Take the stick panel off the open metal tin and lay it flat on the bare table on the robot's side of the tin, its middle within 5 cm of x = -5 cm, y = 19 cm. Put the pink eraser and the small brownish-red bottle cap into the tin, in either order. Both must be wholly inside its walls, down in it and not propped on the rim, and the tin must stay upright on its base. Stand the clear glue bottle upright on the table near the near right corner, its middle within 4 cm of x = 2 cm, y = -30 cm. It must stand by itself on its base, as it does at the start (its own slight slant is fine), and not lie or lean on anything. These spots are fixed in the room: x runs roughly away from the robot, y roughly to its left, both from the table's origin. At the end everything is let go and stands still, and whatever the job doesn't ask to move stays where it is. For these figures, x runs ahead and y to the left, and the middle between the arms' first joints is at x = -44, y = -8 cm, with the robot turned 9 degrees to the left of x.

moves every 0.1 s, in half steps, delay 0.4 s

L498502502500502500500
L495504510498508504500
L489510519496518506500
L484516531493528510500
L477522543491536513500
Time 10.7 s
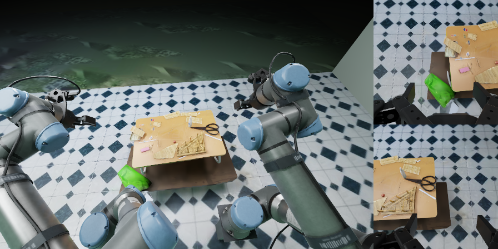C550 R563627379496586550600501506088 L381634366500589546600497507088

L477530555491544517500
L474540565489552517500
L476550573489558519500
L479560583487564519500
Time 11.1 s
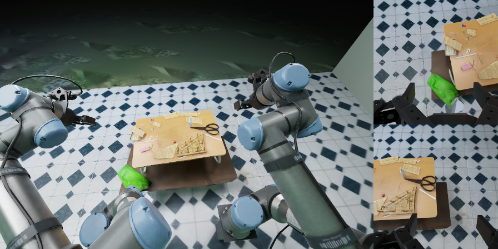C550 R563627379496586550600501506088 L379636370502590543600501494088

L485570589487570521500
L490582596487574521500
L496592600487578521500
L504604602487578519500
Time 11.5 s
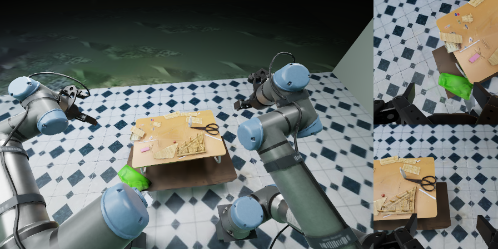C550 R563627379496586550600501506088 L374644382504593536592511461088

L512612601487580519500
L522620598487580517500
L530624592487580515500
L537626586487576513500
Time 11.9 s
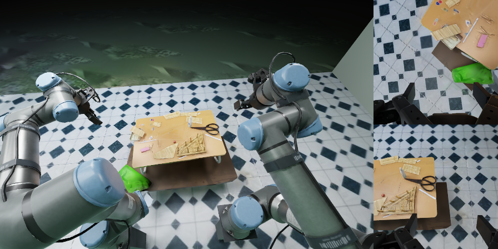C550 R563627379496586550600501506088 L373659399506597525562516423088

L541626577487572513500
L544622569489568511500
L545618559489564509500
L543608549492556507500
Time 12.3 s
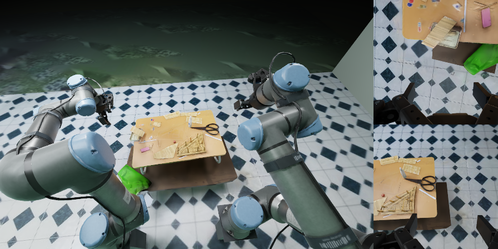C550 R563627379496586550600501506088 L377682417506599514514513402088

L540594538492548506500
L534576528494538506500
L527556520494528504500
L515536513496518502500
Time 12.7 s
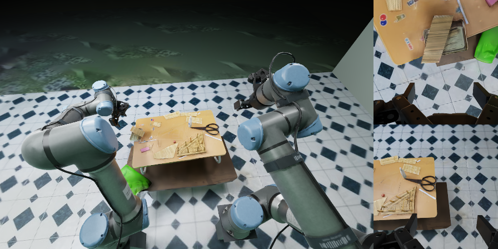C550 R563627379496586550600501506088 L385704429503600505471505404088

L506516506498508500500
L502504502
hold
hold
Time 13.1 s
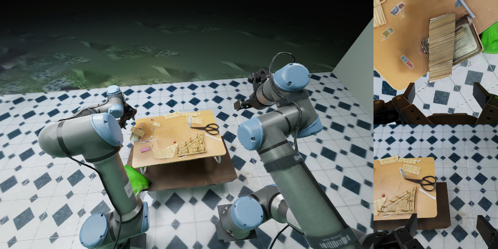C550 R563627379496586550600501506088 L391717434500600500450500414088

hold
R496502506500502502500
R485506521496506504500
R469514544492514507500
R452524567485520511500
R437536586483528515500
R422550601479534517500
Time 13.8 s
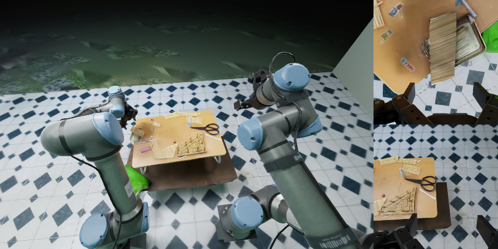C550 R563627379496587550600501505088 L391718434500600500448500415088

R409566613477540519500
R399584620475542519500
R390602624475546517500
R386620621473550514500
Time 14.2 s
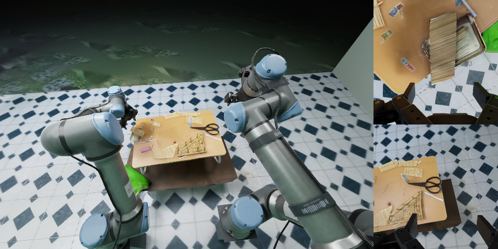C550 R554632392496591542599509491088 L391718434500600500448500415088

R387636615473552510500
R389650605473552508500
R394658592474548504500
R403660578476546505500
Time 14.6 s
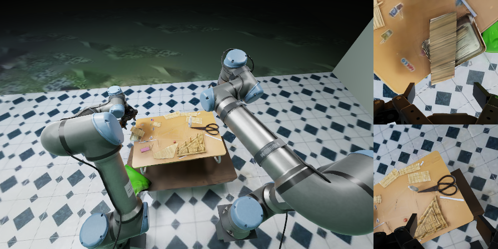C550 R535649414496596528591515462088 L391718434500600500448500415088

R414656563478544501500
R425644548482540499500
R440622534486532499500
R456592523490522499500
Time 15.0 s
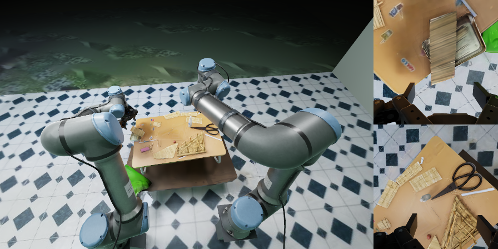C550 R515676432498599513573510432088 L391718434500600500448500415088

R473558514494514500500
R488526507496506498500
R496506502
hold
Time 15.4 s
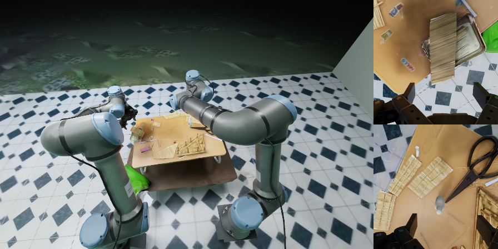C550 R502701441500600502555502416088 L391718434500600500448500415088

hold
hold
hold
R498506500500494500461 L500506500500500500478
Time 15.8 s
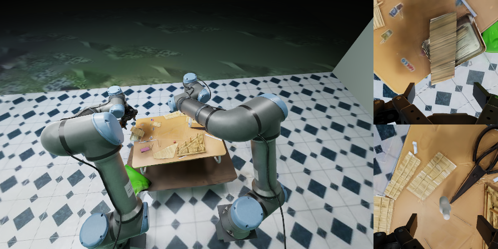C550 R500706442500600500551499414088 L391718434500600500448500415088

R498512500502490502461 L500514498500500500478
R496520498502482502462 L502522498502500500480
R498524496500480502478 L502528496500500500495
R498518498500484500495 L502522498
R498518498500492500500 L502518498
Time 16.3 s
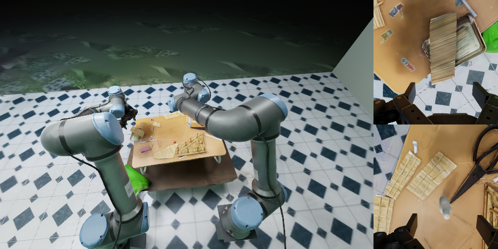C550 R500706442500600500553500415079 L391718435500600500448500415079

R500520498 L500514498
R500522498500496500500 L500516496
R500518498 L500514498
R500516498 L500514498
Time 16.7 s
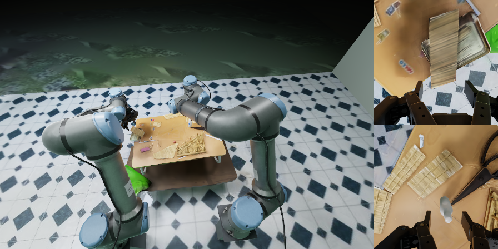C550 R499710442499600500561501421049 L391722434500600500448500415066

R500516498 L500512498
R500516498 L500512498
R500514498 L500512498
R500514500 L500512498
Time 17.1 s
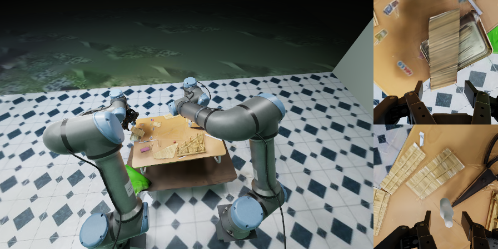C550 R499712442499600501563501422049 L392724434500600500448500415066

R500514500 L500510498
R500512500 L500508498
R502508498 L500508500
R502508498 L500508498
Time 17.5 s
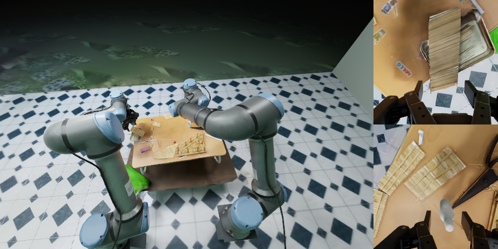C550 R499715441499600501563501422049 L392725434500600500448500415066

R502510498 L500508498
R500510500 L500506498
R500508500 L500506500
R500508498 L500506498
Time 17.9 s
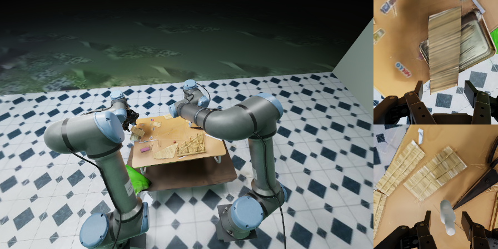C550 R499716441499600501563501422049 L392726434500600500448500415066

R500508498 L500506498
R502508498 L500504500
R502508500 L500504500
R502508500 L500506500
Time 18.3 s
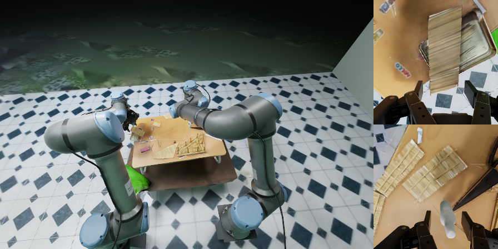C550 R499717441499600501563501422049 L392727434500600500448500415066

R502510500
R502510498 L500504500
R502508498 L500504500
R502506498 L500504500
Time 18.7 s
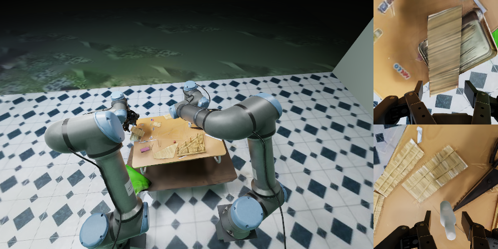C550 R499718441499600501563501422049 L392727434500600500448500415066

R500504500
R500504500
hold
hold
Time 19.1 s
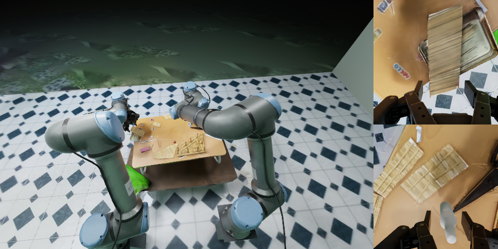C550 R499719441499600501563501422049 L392728434500600500448500415066

hold
R500502500500500500460 L500500500500500500460
R500502500500500500460 L500500500500500500460
R502500500500500500460 L500500500500500500460
R502500500498500500470 L500500500500500500460
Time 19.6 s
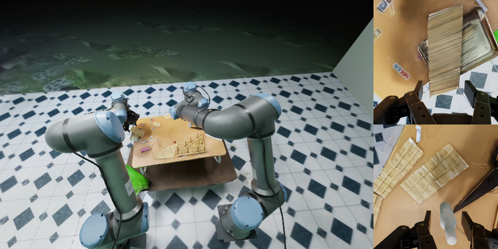C550 R499720441499600501563501422049 L392728434500600500448500415066

R502500500498500500479 L500500500500500500460
R500500500500500500479 L500500500500500500460
R500500500500500500479 L500500500500500500460
hold
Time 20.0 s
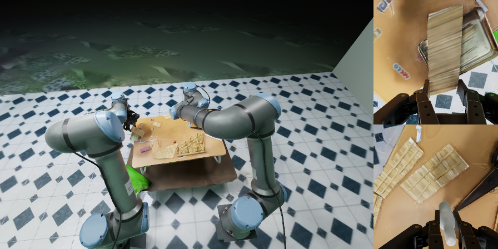C550 R499720441499600501563501422022 L392728434500600500448500415046

hold
hold
hold
R500480500 L500486496
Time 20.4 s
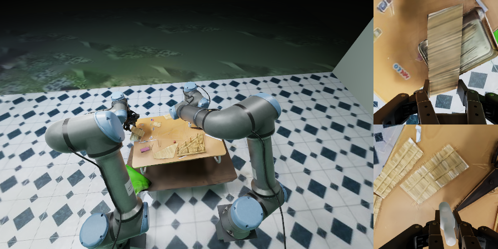C550 R499720441499600500563501422022 L392728434500600500448500415046

R500460500 L502474492
R515434479 L508452468500496500490
R533422458 L513442447502494500490
R552422433 L518434427502490500490
R561428426 L521432423502490500490
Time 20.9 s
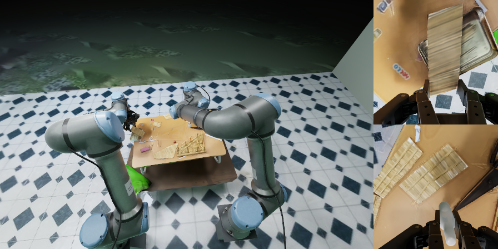C550 R500718441500600499563500422022 L392727434500600500448500415046

R565430420 L523430421500490500490
R563430422 L523428421500490500490
R563430422 L523430419500490500490
R563430420 L521430419500488500490
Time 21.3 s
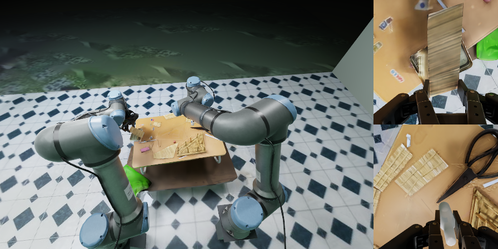C550 R506706433500600500563500422022 L394717424500600500451500413046

R561432422 L521434425500490500490
R559436425 L518436433500490500490
R546452443 L513450449502494502490
R535464458 L510462463
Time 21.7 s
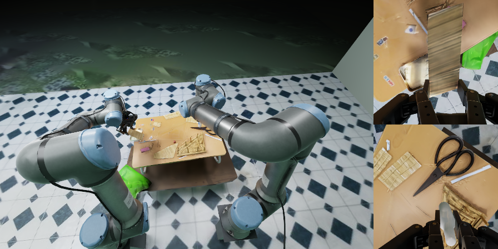C550 R517693419500600500563500422022 L399705409500600500457500410046

R515484479 L505482482
R507492490 L502490492
hold
hold
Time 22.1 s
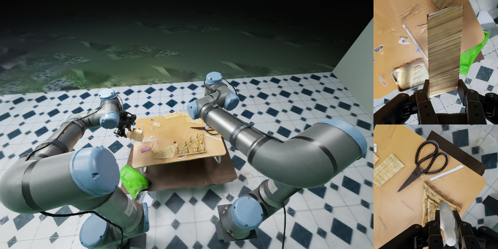C550 R527683406500600500563500422022 L402695397500600500462500407046

hold
R504508494 L502508494500498500490
R507518490 L503520488
R511526489 L505528484
R508518493 L503518490
R508518493 L503516490500498500490
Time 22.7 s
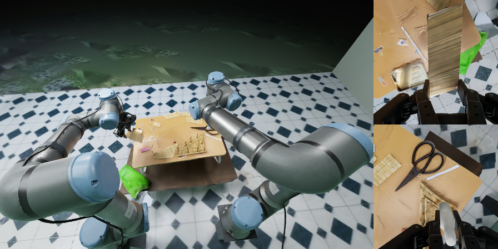C550 R529681404500600500563500422022 L402693396499600500462500407045

R509518491 L503520490
R511526487 L505528484
R511526487 L505528486500498500490
R511526489 L505528484
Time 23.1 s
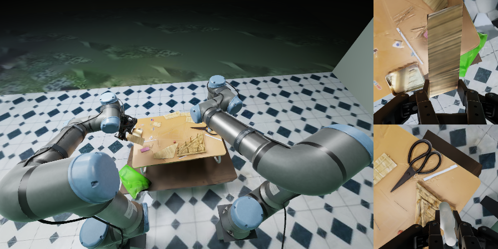C550 R530685403500600500563500422022 L403697393499600500463500407045

R511524489 L503526486500496500490
R511524489 L503528486
R511526487 L503526486
R511526489 L505528486
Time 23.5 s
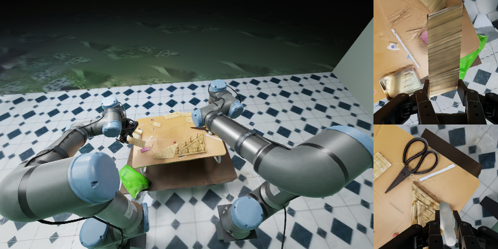C550 R532690400500600500563500422021 L404702391499600500465500407045

R511526489 L505528484500498500490
R511526489 L505530486
R511526487 L503530484
R511526487 L503530486500498500490
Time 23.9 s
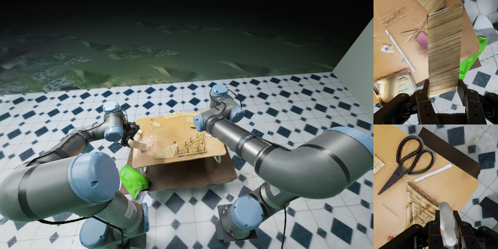C550 R534694398500600500563500422021 L404707388499600500466500406045

R511526487 L503528484
R509522491 L503524488
R509522491 L503522488500498500490
R511524489 L503522490
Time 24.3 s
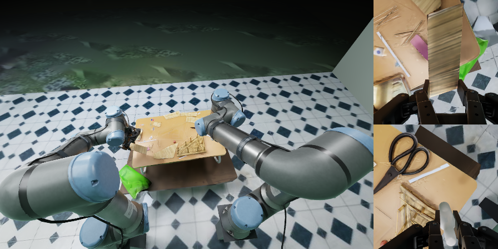C550 R535699396499600500563500422021 L405712385499600500467500406045

R513528487 L503526488
R513526487 L503526488500498500490
R511526489 L503524488
R511524489 L503520490
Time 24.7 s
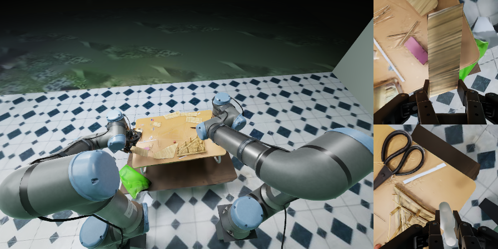C550 R537704393499600500563500422021 L406717383499600500468500405045

R509522491 L502518492
R506518492 L502516494500498500490
R504518494 L502516496
R504518494 L502514498
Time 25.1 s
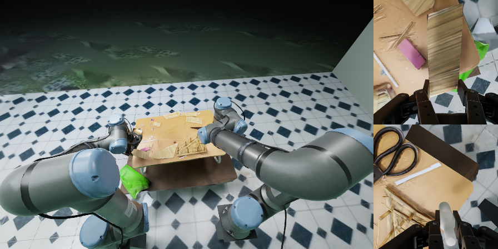C550 R539708391499600500563500422021 L406721381499600500469500405045

R506518494 L500514498
R504516496 L500514498
R504514498 L500514498
R504514498 L500512498
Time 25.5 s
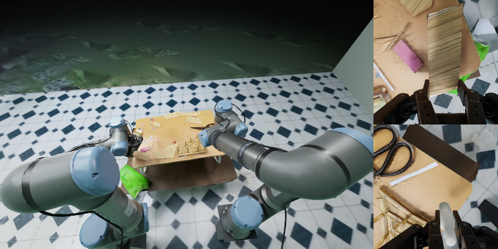C550 R540712390499600500563500422021 L407724380499600500470500405045

R504512496 L500510498
R502512496 L500510500
R502508498 L500506500
R500508500 L500506500
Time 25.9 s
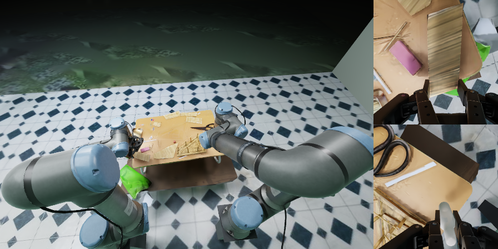C550 R541714389499600500563500422021 L407726379499600500470500405045

R500506500 L500506500
R500508500 L500508500
R502508500 L500508500
R502508500 L500508500
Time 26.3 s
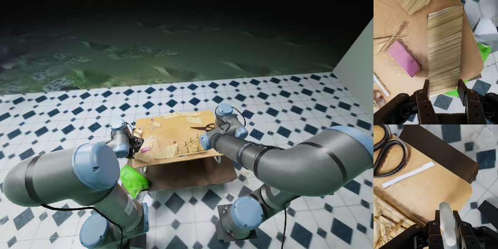C550 R541716388499600500563500422021 L407728379499600500470500405045

R500508500 L500506500
R500506500 L500506500
R500508500 L500506500
R500506500 L500506500
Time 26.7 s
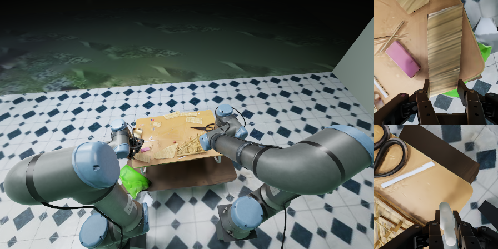C550 R541717388499600500563500422021 L407729379499600500470500405045

R500508500 L500506500
R500506500 L500506500
R500508500 L500508500
R500506500 L500506500
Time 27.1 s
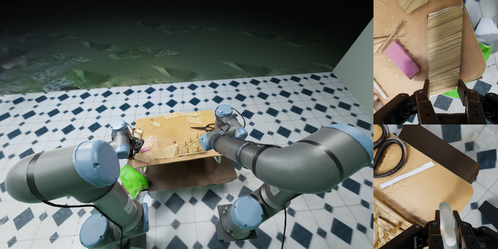C550 R541718388499600500563500422021 L407730379499600500470500405045

R500506500 L500506500
R500504500 L500504502
R500504500
hold
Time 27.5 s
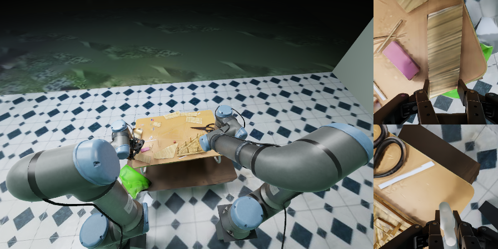C550 R541719388499600500563500422021 L407731379499600500470500405045

hold
R500502500500500500531 L500500502500500500514
R502500500500500500531 L500500500500500500511
R502500500500500500531 L500500500500500500511
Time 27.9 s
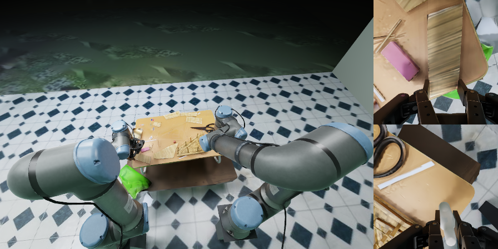C550 R541719388499600500563500422021 L407731379499600500470500405045

R500500500500500500522 L500500500500500500505
R500500500500500500508
hold
hold
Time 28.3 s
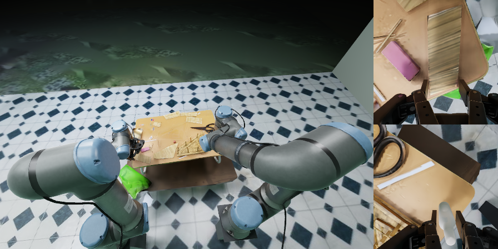C550 R541720388499600500563500422038 L407731379499600500470500405054

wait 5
R500488500 L500480500
R500474500 L502458500
R500450500 L511448511500486500500
R500434502 L523454521500472500500
R494420504502498500500 L532458530502460500500
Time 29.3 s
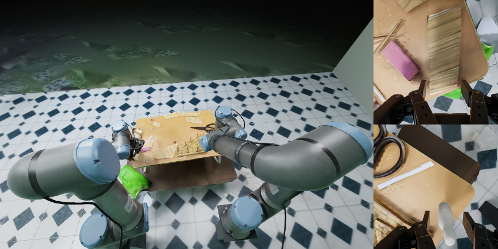C550 R541720388499600500563500422053 L407731379499600500470500405056

R486418505502494500500 L536454530502458500500
R465430510502484500500 L538454530500456500500
R451444513500474500500 L538456530500456500500
R445458515500470500500 L536462530500458500500
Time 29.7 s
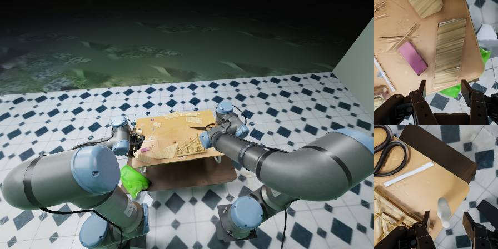C550 R541711388500600500563500422053 L409723381499600500481500402056

R449464513500472500500 L534466528500458500500
R459474512500480500500 L527474524500468500500
R469480508500486500500 L519480517500476500500
R484490505500492500500 L508492506500490500500
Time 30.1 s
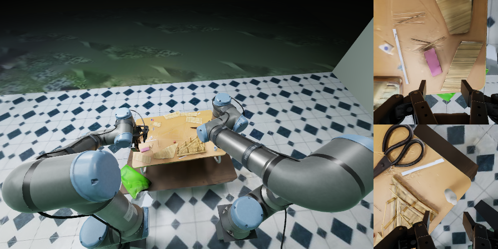C550 R535699390500600500571500430053 L416715387499600500508500400056

R492496502 L504496502
hold
hold
hold
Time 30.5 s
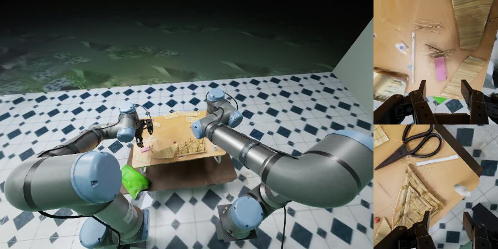C550 R528695392500600500579500439053 L421711391499600500527500404056

hold
R492500504500496500500
R473502514500484500500
R444508527500468500500
R415516539500452500500
R393524544500438500500
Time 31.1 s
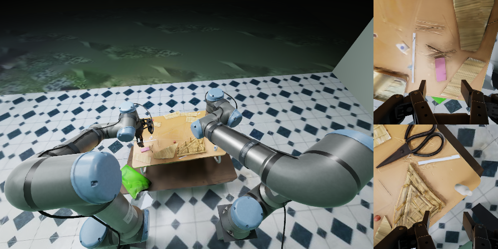C550 R528694392500600500580500440053 L421710391499600500528500404056

R375530546500430500500
R361536542500424500500
R354542535500424500500
R356546525500424500500
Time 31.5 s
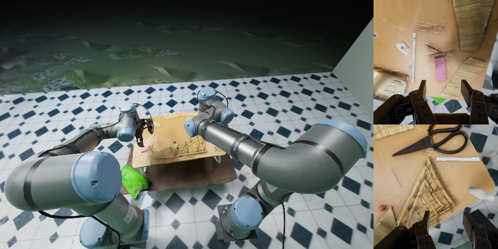C550 R517696397500600500591500459053 L421710391499600500528500404056

R367548518500432500500
R385544511500440500500
R411536507500456500500
R444522503500472500500
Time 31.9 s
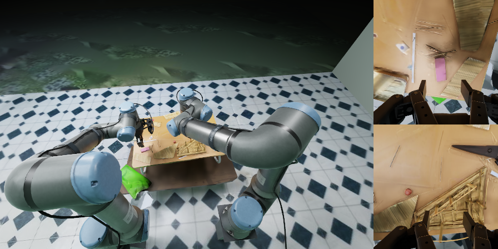C550 R492703404500600500600500506053 L421710391499600500528500404056

R476510501500488500500
R494502500
hold
hold
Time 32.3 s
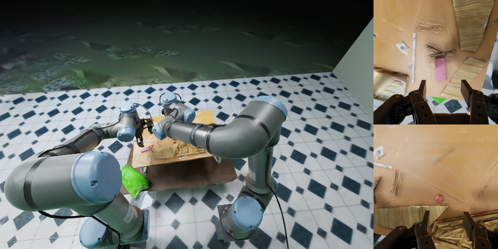C550 R472711406500600500592500540053 L421710391499600500528500404056

hold
R500512500500500500484 L500512500500496500486
R502524498500500500484 L500524502500492500486
R504530498500500500484 L502532500500490500487
R504530498 L502534500500490500500
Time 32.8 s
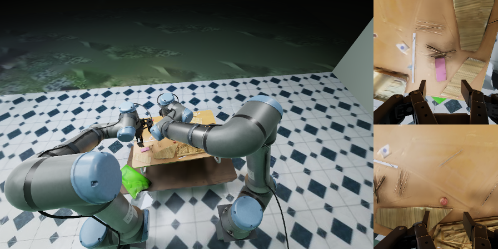C550 R470711406500600500590500543053 L421710391499600500528500404056

R502530498 L502534498500492500500
R504530498 L500534498498492500500
R504522498 L500526498498494500500
R502520498 L500524498
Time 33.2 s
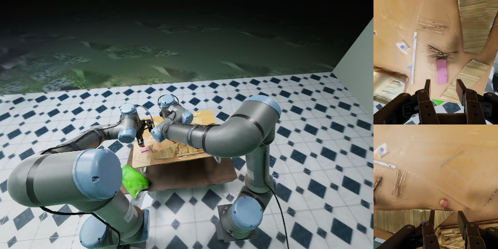C550 R470715406500600500590500543037 L421714391499600500532501405042

R502522498 L500524498
R502524498 L500526498
R502522498 L500524498
R502514500 L500516498
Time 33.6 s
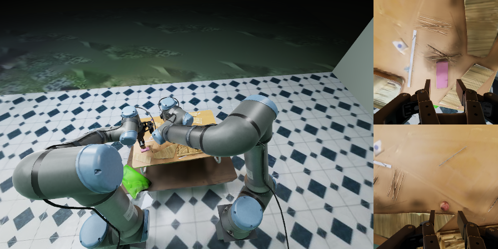C550 R470719406500600500590500543036 L422719391499600500536500407042

R502514500 L500514498
R502514500 L500514498
R502516498 L500518498
R502514498 L500516498
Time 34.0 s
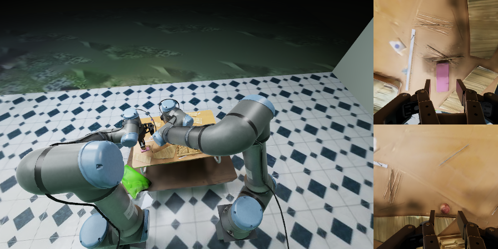C550 R470723406500600500590500543036 L422722391499600500537500407042

R502514498 L500516498
R502512500 L500514498
R502512498 L500514498
R502508498 L500510498
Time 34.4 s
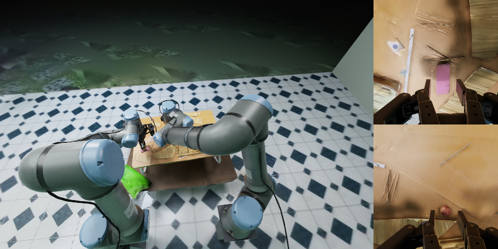C550 R470725406500600500590500543036 L422724391499600500537500407042

R502508498 L500510498
R502508500 L500508498
R502510500 L500510498
R502508498 L500510498
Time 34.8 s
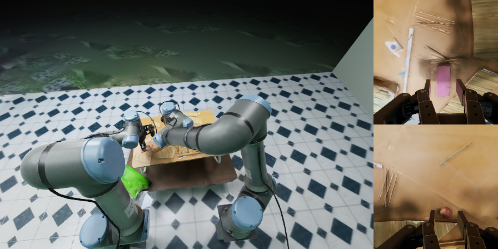C550 R470727406500600500590500543036 L422726391499600500537500407042

R502508498 L500510498
R502508498 L500510498
R502508500 L500508498
R502508498 L500510498
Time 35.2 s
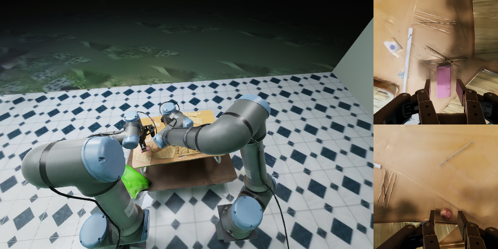C550 R470728406500600500590500543036 L422727391499600500537500407042

R502508498 L500508498
R502508498 L500510498
R502506500 L500508498
R502506500 L500510498
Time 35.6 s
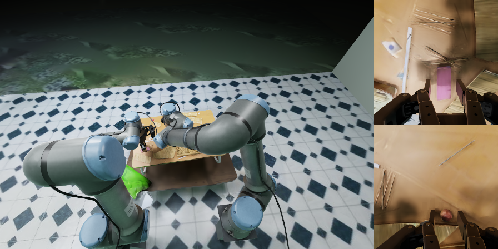C550 R470729406500600500590500543036 L422728392499600500537500407042

R502508498 L500510498
R502506498 L500508498
R502504498 L500504498
L500504498
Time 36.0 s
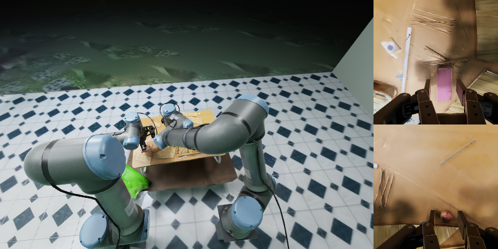C550 R470730406500600500590500543036 L421729392499600500537500407042

L500504498
hold
hold
hold
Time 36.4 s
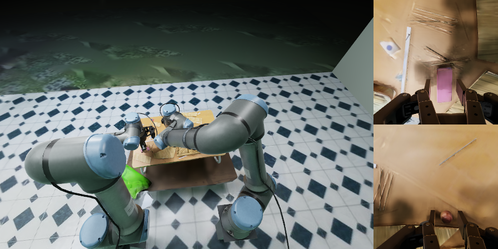C550 R470730406500600500590500543036 L422730392499600500537500407042

R502500500500500500464 L500500498500500500460
R502500500500500500464 L500500500500500500460
R500500500500500500465 L500500500500500500460
R500500502500500500482 L500498502500500500475
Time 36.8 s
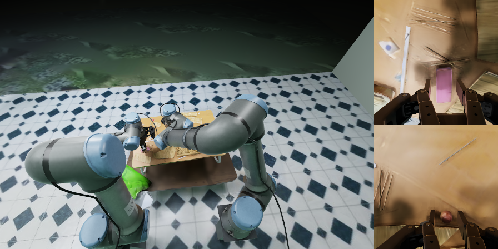C550 R470730406500600500590500543036 L422730391499600500537500407042

R500500502500500500485 L500498500500500500477
R500500500500500500485 L500498500500500500477
R500498500500500500485 L500500500500500500477
hold
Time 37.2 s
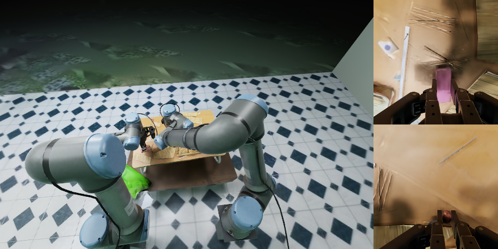C550 R471731406500600500590500543016 L422730391499600500537500407023

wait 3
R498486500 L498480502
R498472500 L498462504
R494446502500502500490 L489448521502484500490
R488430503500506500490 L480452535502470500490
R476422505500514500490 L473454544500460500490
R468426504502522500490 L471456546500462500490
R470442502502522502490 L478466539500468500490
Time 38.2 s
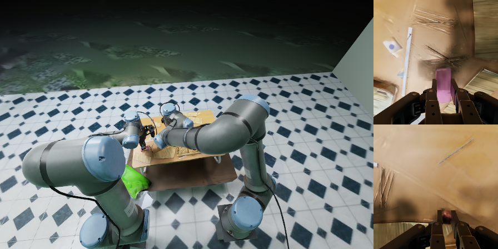C550 R471728406500600500590500543016 L421726392499600500538500407023

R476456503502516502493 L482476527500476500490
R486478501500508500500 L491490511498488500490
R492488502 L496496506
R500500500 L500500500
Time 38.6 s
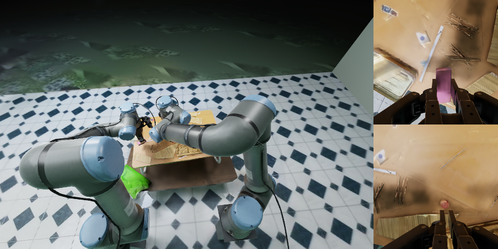C550 R467715406501600500594500534004 L417718399499600500558500418023

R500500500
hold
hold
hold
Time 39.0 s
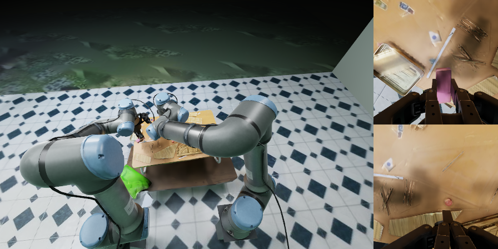C550 R464711407501600500596499529000 L415715402499600500564500423023

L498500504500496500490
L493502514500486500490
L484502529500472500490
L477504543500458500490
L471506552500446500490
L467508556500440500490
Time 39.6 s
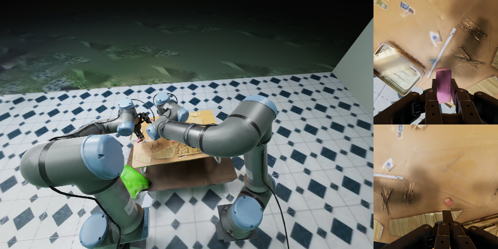C550 R464711407501600500596499529000 L415715402499600499565500424023

L462508560500438500490
L462510558500438500490
L465512554500442500490
L469512546500450500490
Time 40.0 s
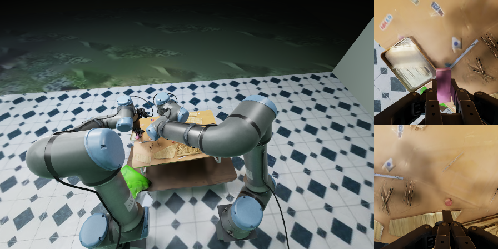C550 R464711407500600500596500529000 L411716410500600500583500445023

L476508537500460498490
L483506523500474498490
L493504510500488500490
hold
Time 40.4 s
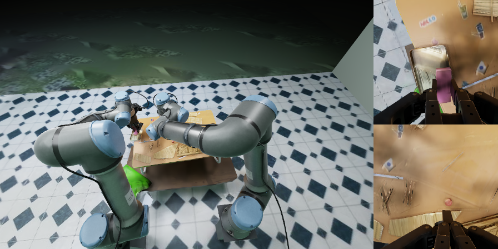C550 R464711407500600500596500529000 L405717421500600500598500480023

hold
hold
hold
hold
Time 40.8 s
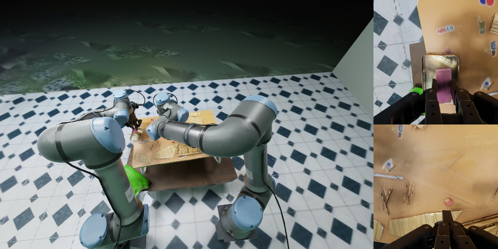C550 R464711407500600500596500529000 L402718425500600500600500495023

hold
R504510500500498500536 L498506500
R510522499500498500536 L498510500
R512528499500496500535 L498512500
R512532499500498500522 L500514500500502498490
R512532501500498500509 L498518500
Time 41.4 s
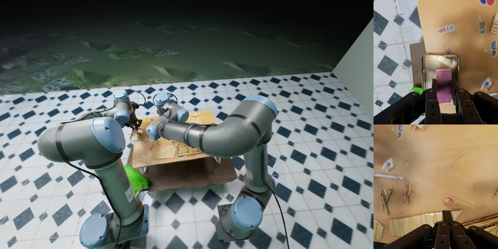C550 R464711407500600500596500529001 L402718425500600500600500495023

R512534499498498500500 L498520498
R510526501 L498516498
R506524500 L500512498
R502524500 L500512500
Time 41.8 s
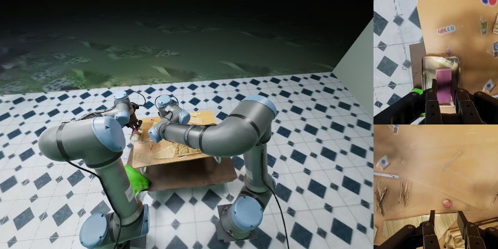C550 R466715406500600500595500531036 L402720425500600500600500495023

R502526498 L500514498
R502524500 L500514498
R502514500 L500508498
R500514500 L500506498
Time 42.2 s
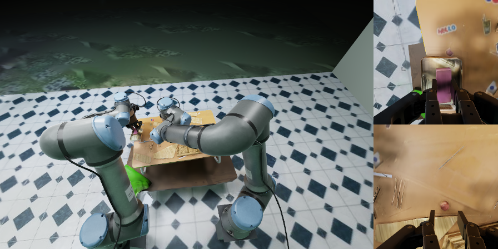C550 R468720406500600500595500531037 L401723425500600500600500494023

R500514500 L500508498
R500518500 L500510498
R500516500 L500510498
R502516498 L500508498
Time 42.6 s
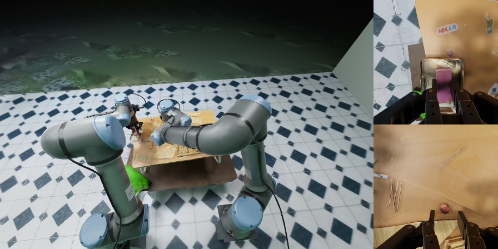C550 R468723406500600500595500531037 L401725425500600500600500494023

R502514498 L500506498
R502512500 L500506498
R500508500 L500504498
R500508500 L500506498
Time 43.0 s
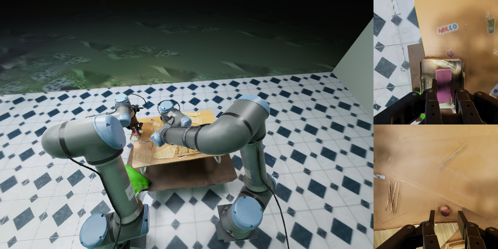C550 R468725406500600500595500531037 L401726425500600500600500494023

R500508500 L500504500
R500510500 L500506500
R500510500 L500504498
R500510500 L500504498
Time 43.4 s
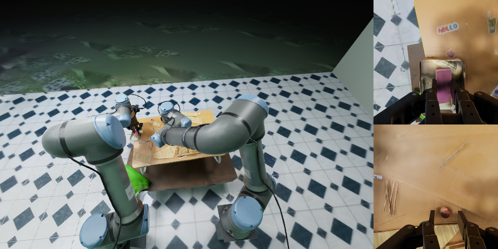C550 R468727406500600500595500531037 L401727425500600500600500494023

R500510500
R502508498 L500502500
R502508498 L500504498
R502508498 L500504498
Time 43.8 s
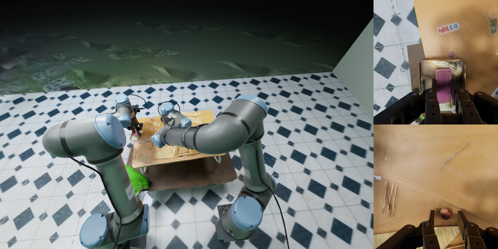C550 R468728406500600500595500531037 L401727425500600500600500494023

R500508500 L500504500
R500508500
R500508500 L500504500
R500508500
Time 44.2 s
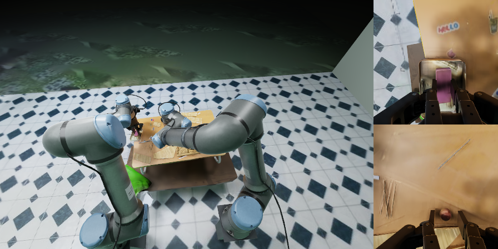C550 R468729406500600500595500531037 L402728425500600500600500494023

R500508500
R500506500
hold
hold
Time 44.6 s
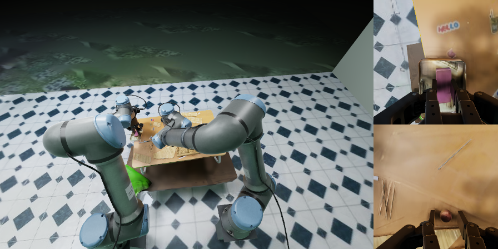C550 R468730406500600500595500531037 L402728425501600500600500494023

hold
R500502500500498500464 L500502500500500500514
R500500500500498500464 L500502500500500500513
R500500500500500500464 L500500500500500500513
R500500500500500500481 L500500500500500500506
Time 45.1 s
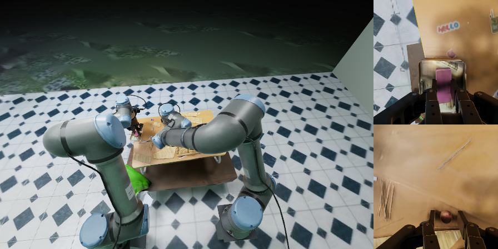C550 R468731406500600500595500531037 L402728425501600500600500494023

R500500500500500500485
R500500500500500500485
R500500500500500500485
hold
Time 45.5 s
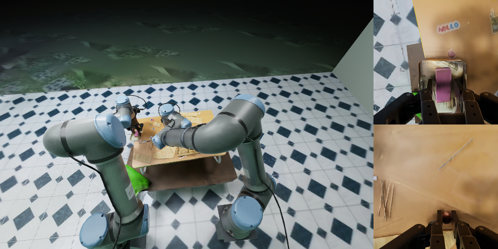C550 R468731406500600500595500532016 L402729425501600500600499494036

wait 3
R500488500 L500478500
R500476500 L500456500
R494452502 L487422485
R488436503502502502490 L474404468
R468424504502510502490 L452404441
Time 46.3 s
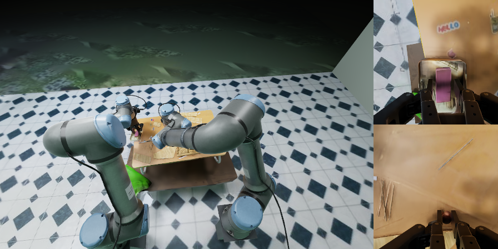C550 R468731406500600500595500532016 L402729425501600500600499494036

R454424505502516500490 L440416426
R439422508500520500490 L433424416
R439424508500520500490 L435422416
R437424508500520502490 L435424416
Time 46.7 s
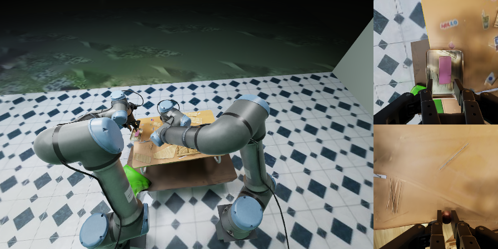C550 R467723406500600500595500531016 L399715421501600500600499494036

R438426506502520500490 L435424416
R443430507500518500490 L437426418
R450432505500516500490 L439428420
R464448506500512500490 L454444437
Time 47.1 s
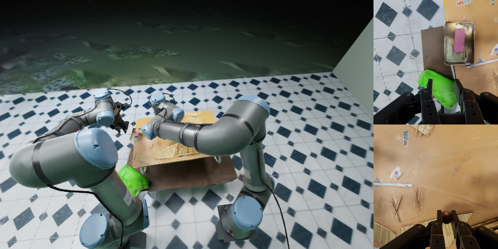C550 R457709408500600500598500519016 L387701406501600500600499494036

R472460502500508500490 L465458454
R486482503 L483480477
R494492502 L493490490
hold
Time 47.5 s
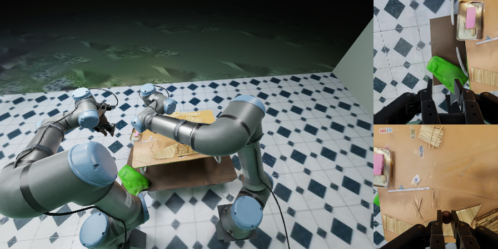C550 R447697409500600500600500508016 L375688391501600500600499494036

hold
hold
R478506505502502500490
R427528518502506500490
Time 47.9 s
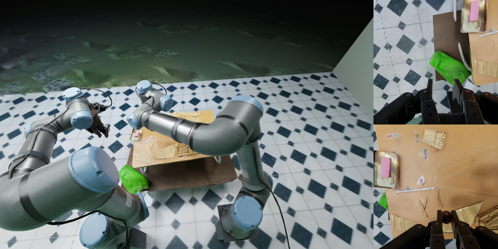C550 R444693409500600499600500506016 L372684387501600500600499494036

R362564528500510500490
R318596529500514500490
R311616518500514500490
R333614506500512500490
R390584499500508500490
R450540497
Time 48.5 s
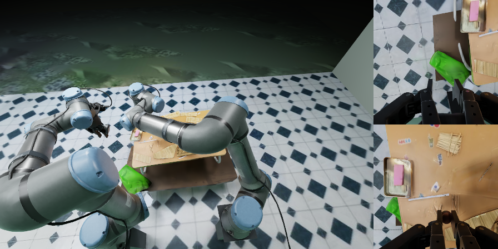C550 R428700412500600500600500501016 L372684387501600500600499494036

R488510499
hold
hold
hold
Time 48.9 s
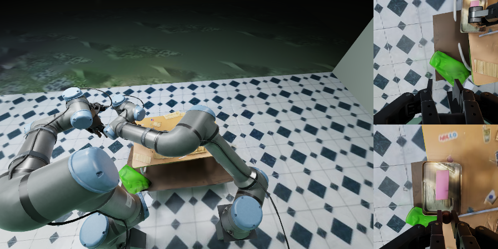C550 R402718414500600500600500495016 L372684387501600500600499494036

hold
R498508500
R498514500
R498518500
R502520500
R502514500
R502514500
R502512500
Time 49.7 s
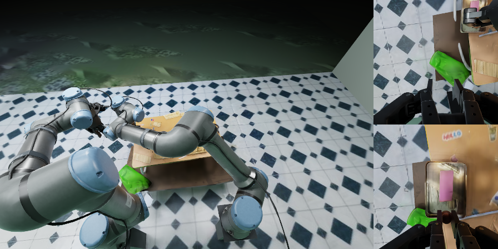C550 R401720414500600500600500494016 L372684387501600500600499494035

R502514500
R502514500
R502514500
R502512498
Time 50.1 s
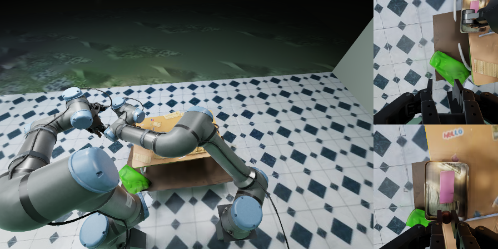C550 R400722414500600500600500494016 L372684387501600500600499494035

R502510498
R502508500
R502508500
R502508500
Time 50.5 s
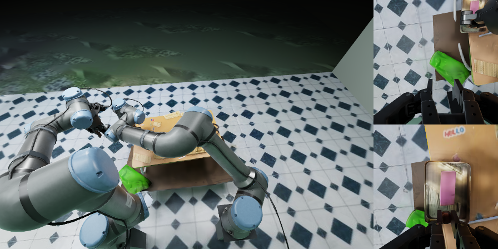C550 R400724414500600500600500494016 L372684387501600500600499494035

R502508500
R502510500
R502508498
R502508498
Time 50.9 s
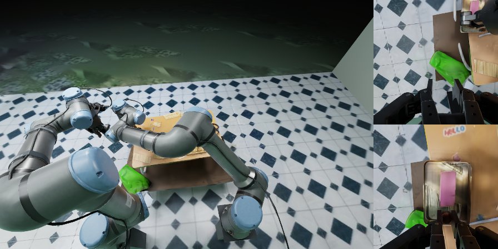C550 R400726414500600500600500494016 L372684387501600500600499494035

R502508498
R502508500
R502508500
R502508500
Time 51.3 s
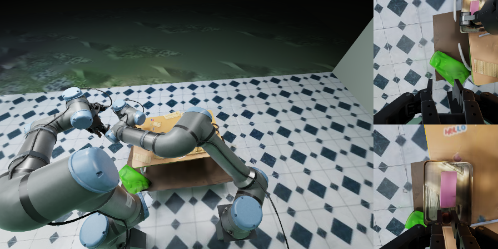C550 R400727414500600500600500494016 L372684387501600500600499494035

R502508500
R502508500
R502506498
R502504498
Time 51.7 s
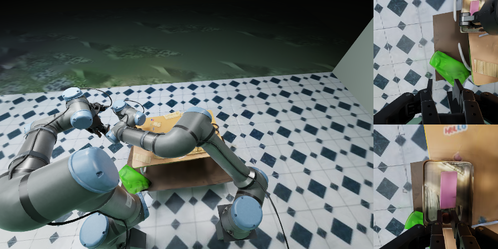C550 R400728414500600500600500494016 L372684387501600500600499494035

R502502498
hold
R502502500498498500518
R502500500500498500518
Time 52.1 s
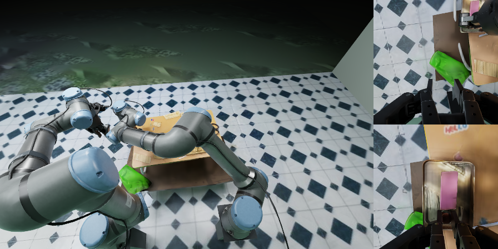C550 R400729414500600500600500494016 L372684387501600500600499494035

R502498500500498500518
R500496500500500500509
R498476500
R498458500
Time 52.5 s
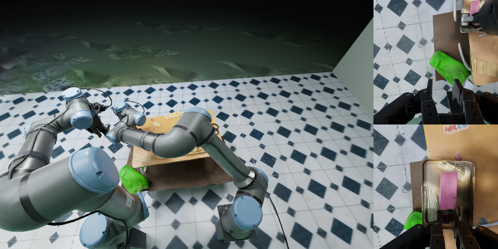C550 R401729414500600500600500495020 L372684387501600500600499494035

R502422500
R506398500
R524382497
R542384495
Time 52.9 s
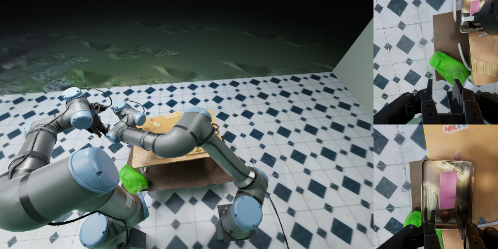C550 R401727414501600499600499495034 L372684387501600500600499494035

R559392492
R565402490
R557426493
R542442495
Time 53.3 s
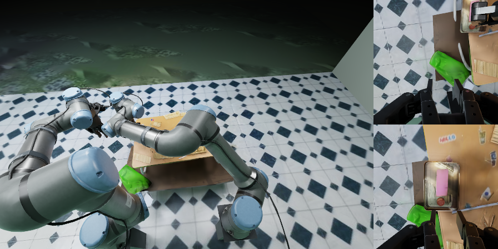C550 R403710413500600500600500495034 L372684387501600500600499494035

R520472497
R510486499
hold
hold
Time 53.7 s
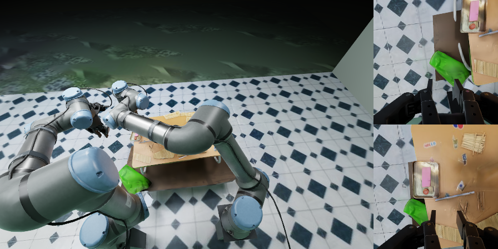C550 R414694412500600500600500495034 L372684387501600500600499494035

hold
hold
hold
hold
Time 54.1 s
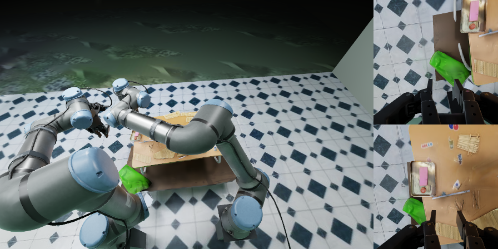C550 R415691412500600500600500495034 L372684387501600500600499494035

hold
hold
hold
hold
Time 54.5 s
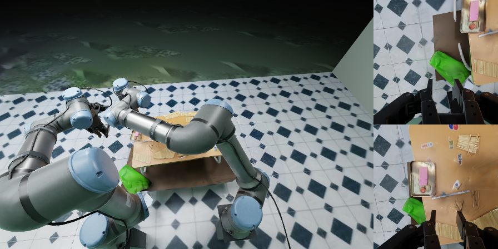C550 R416691412500600500600500495034 L372684387501600500600499494035

hold
hold
hold
hold
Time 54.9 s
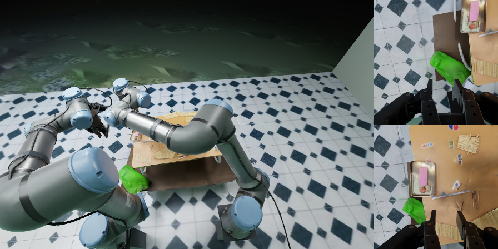C550 R416691412500600500600500495034 L372684387501600500600499494035

done
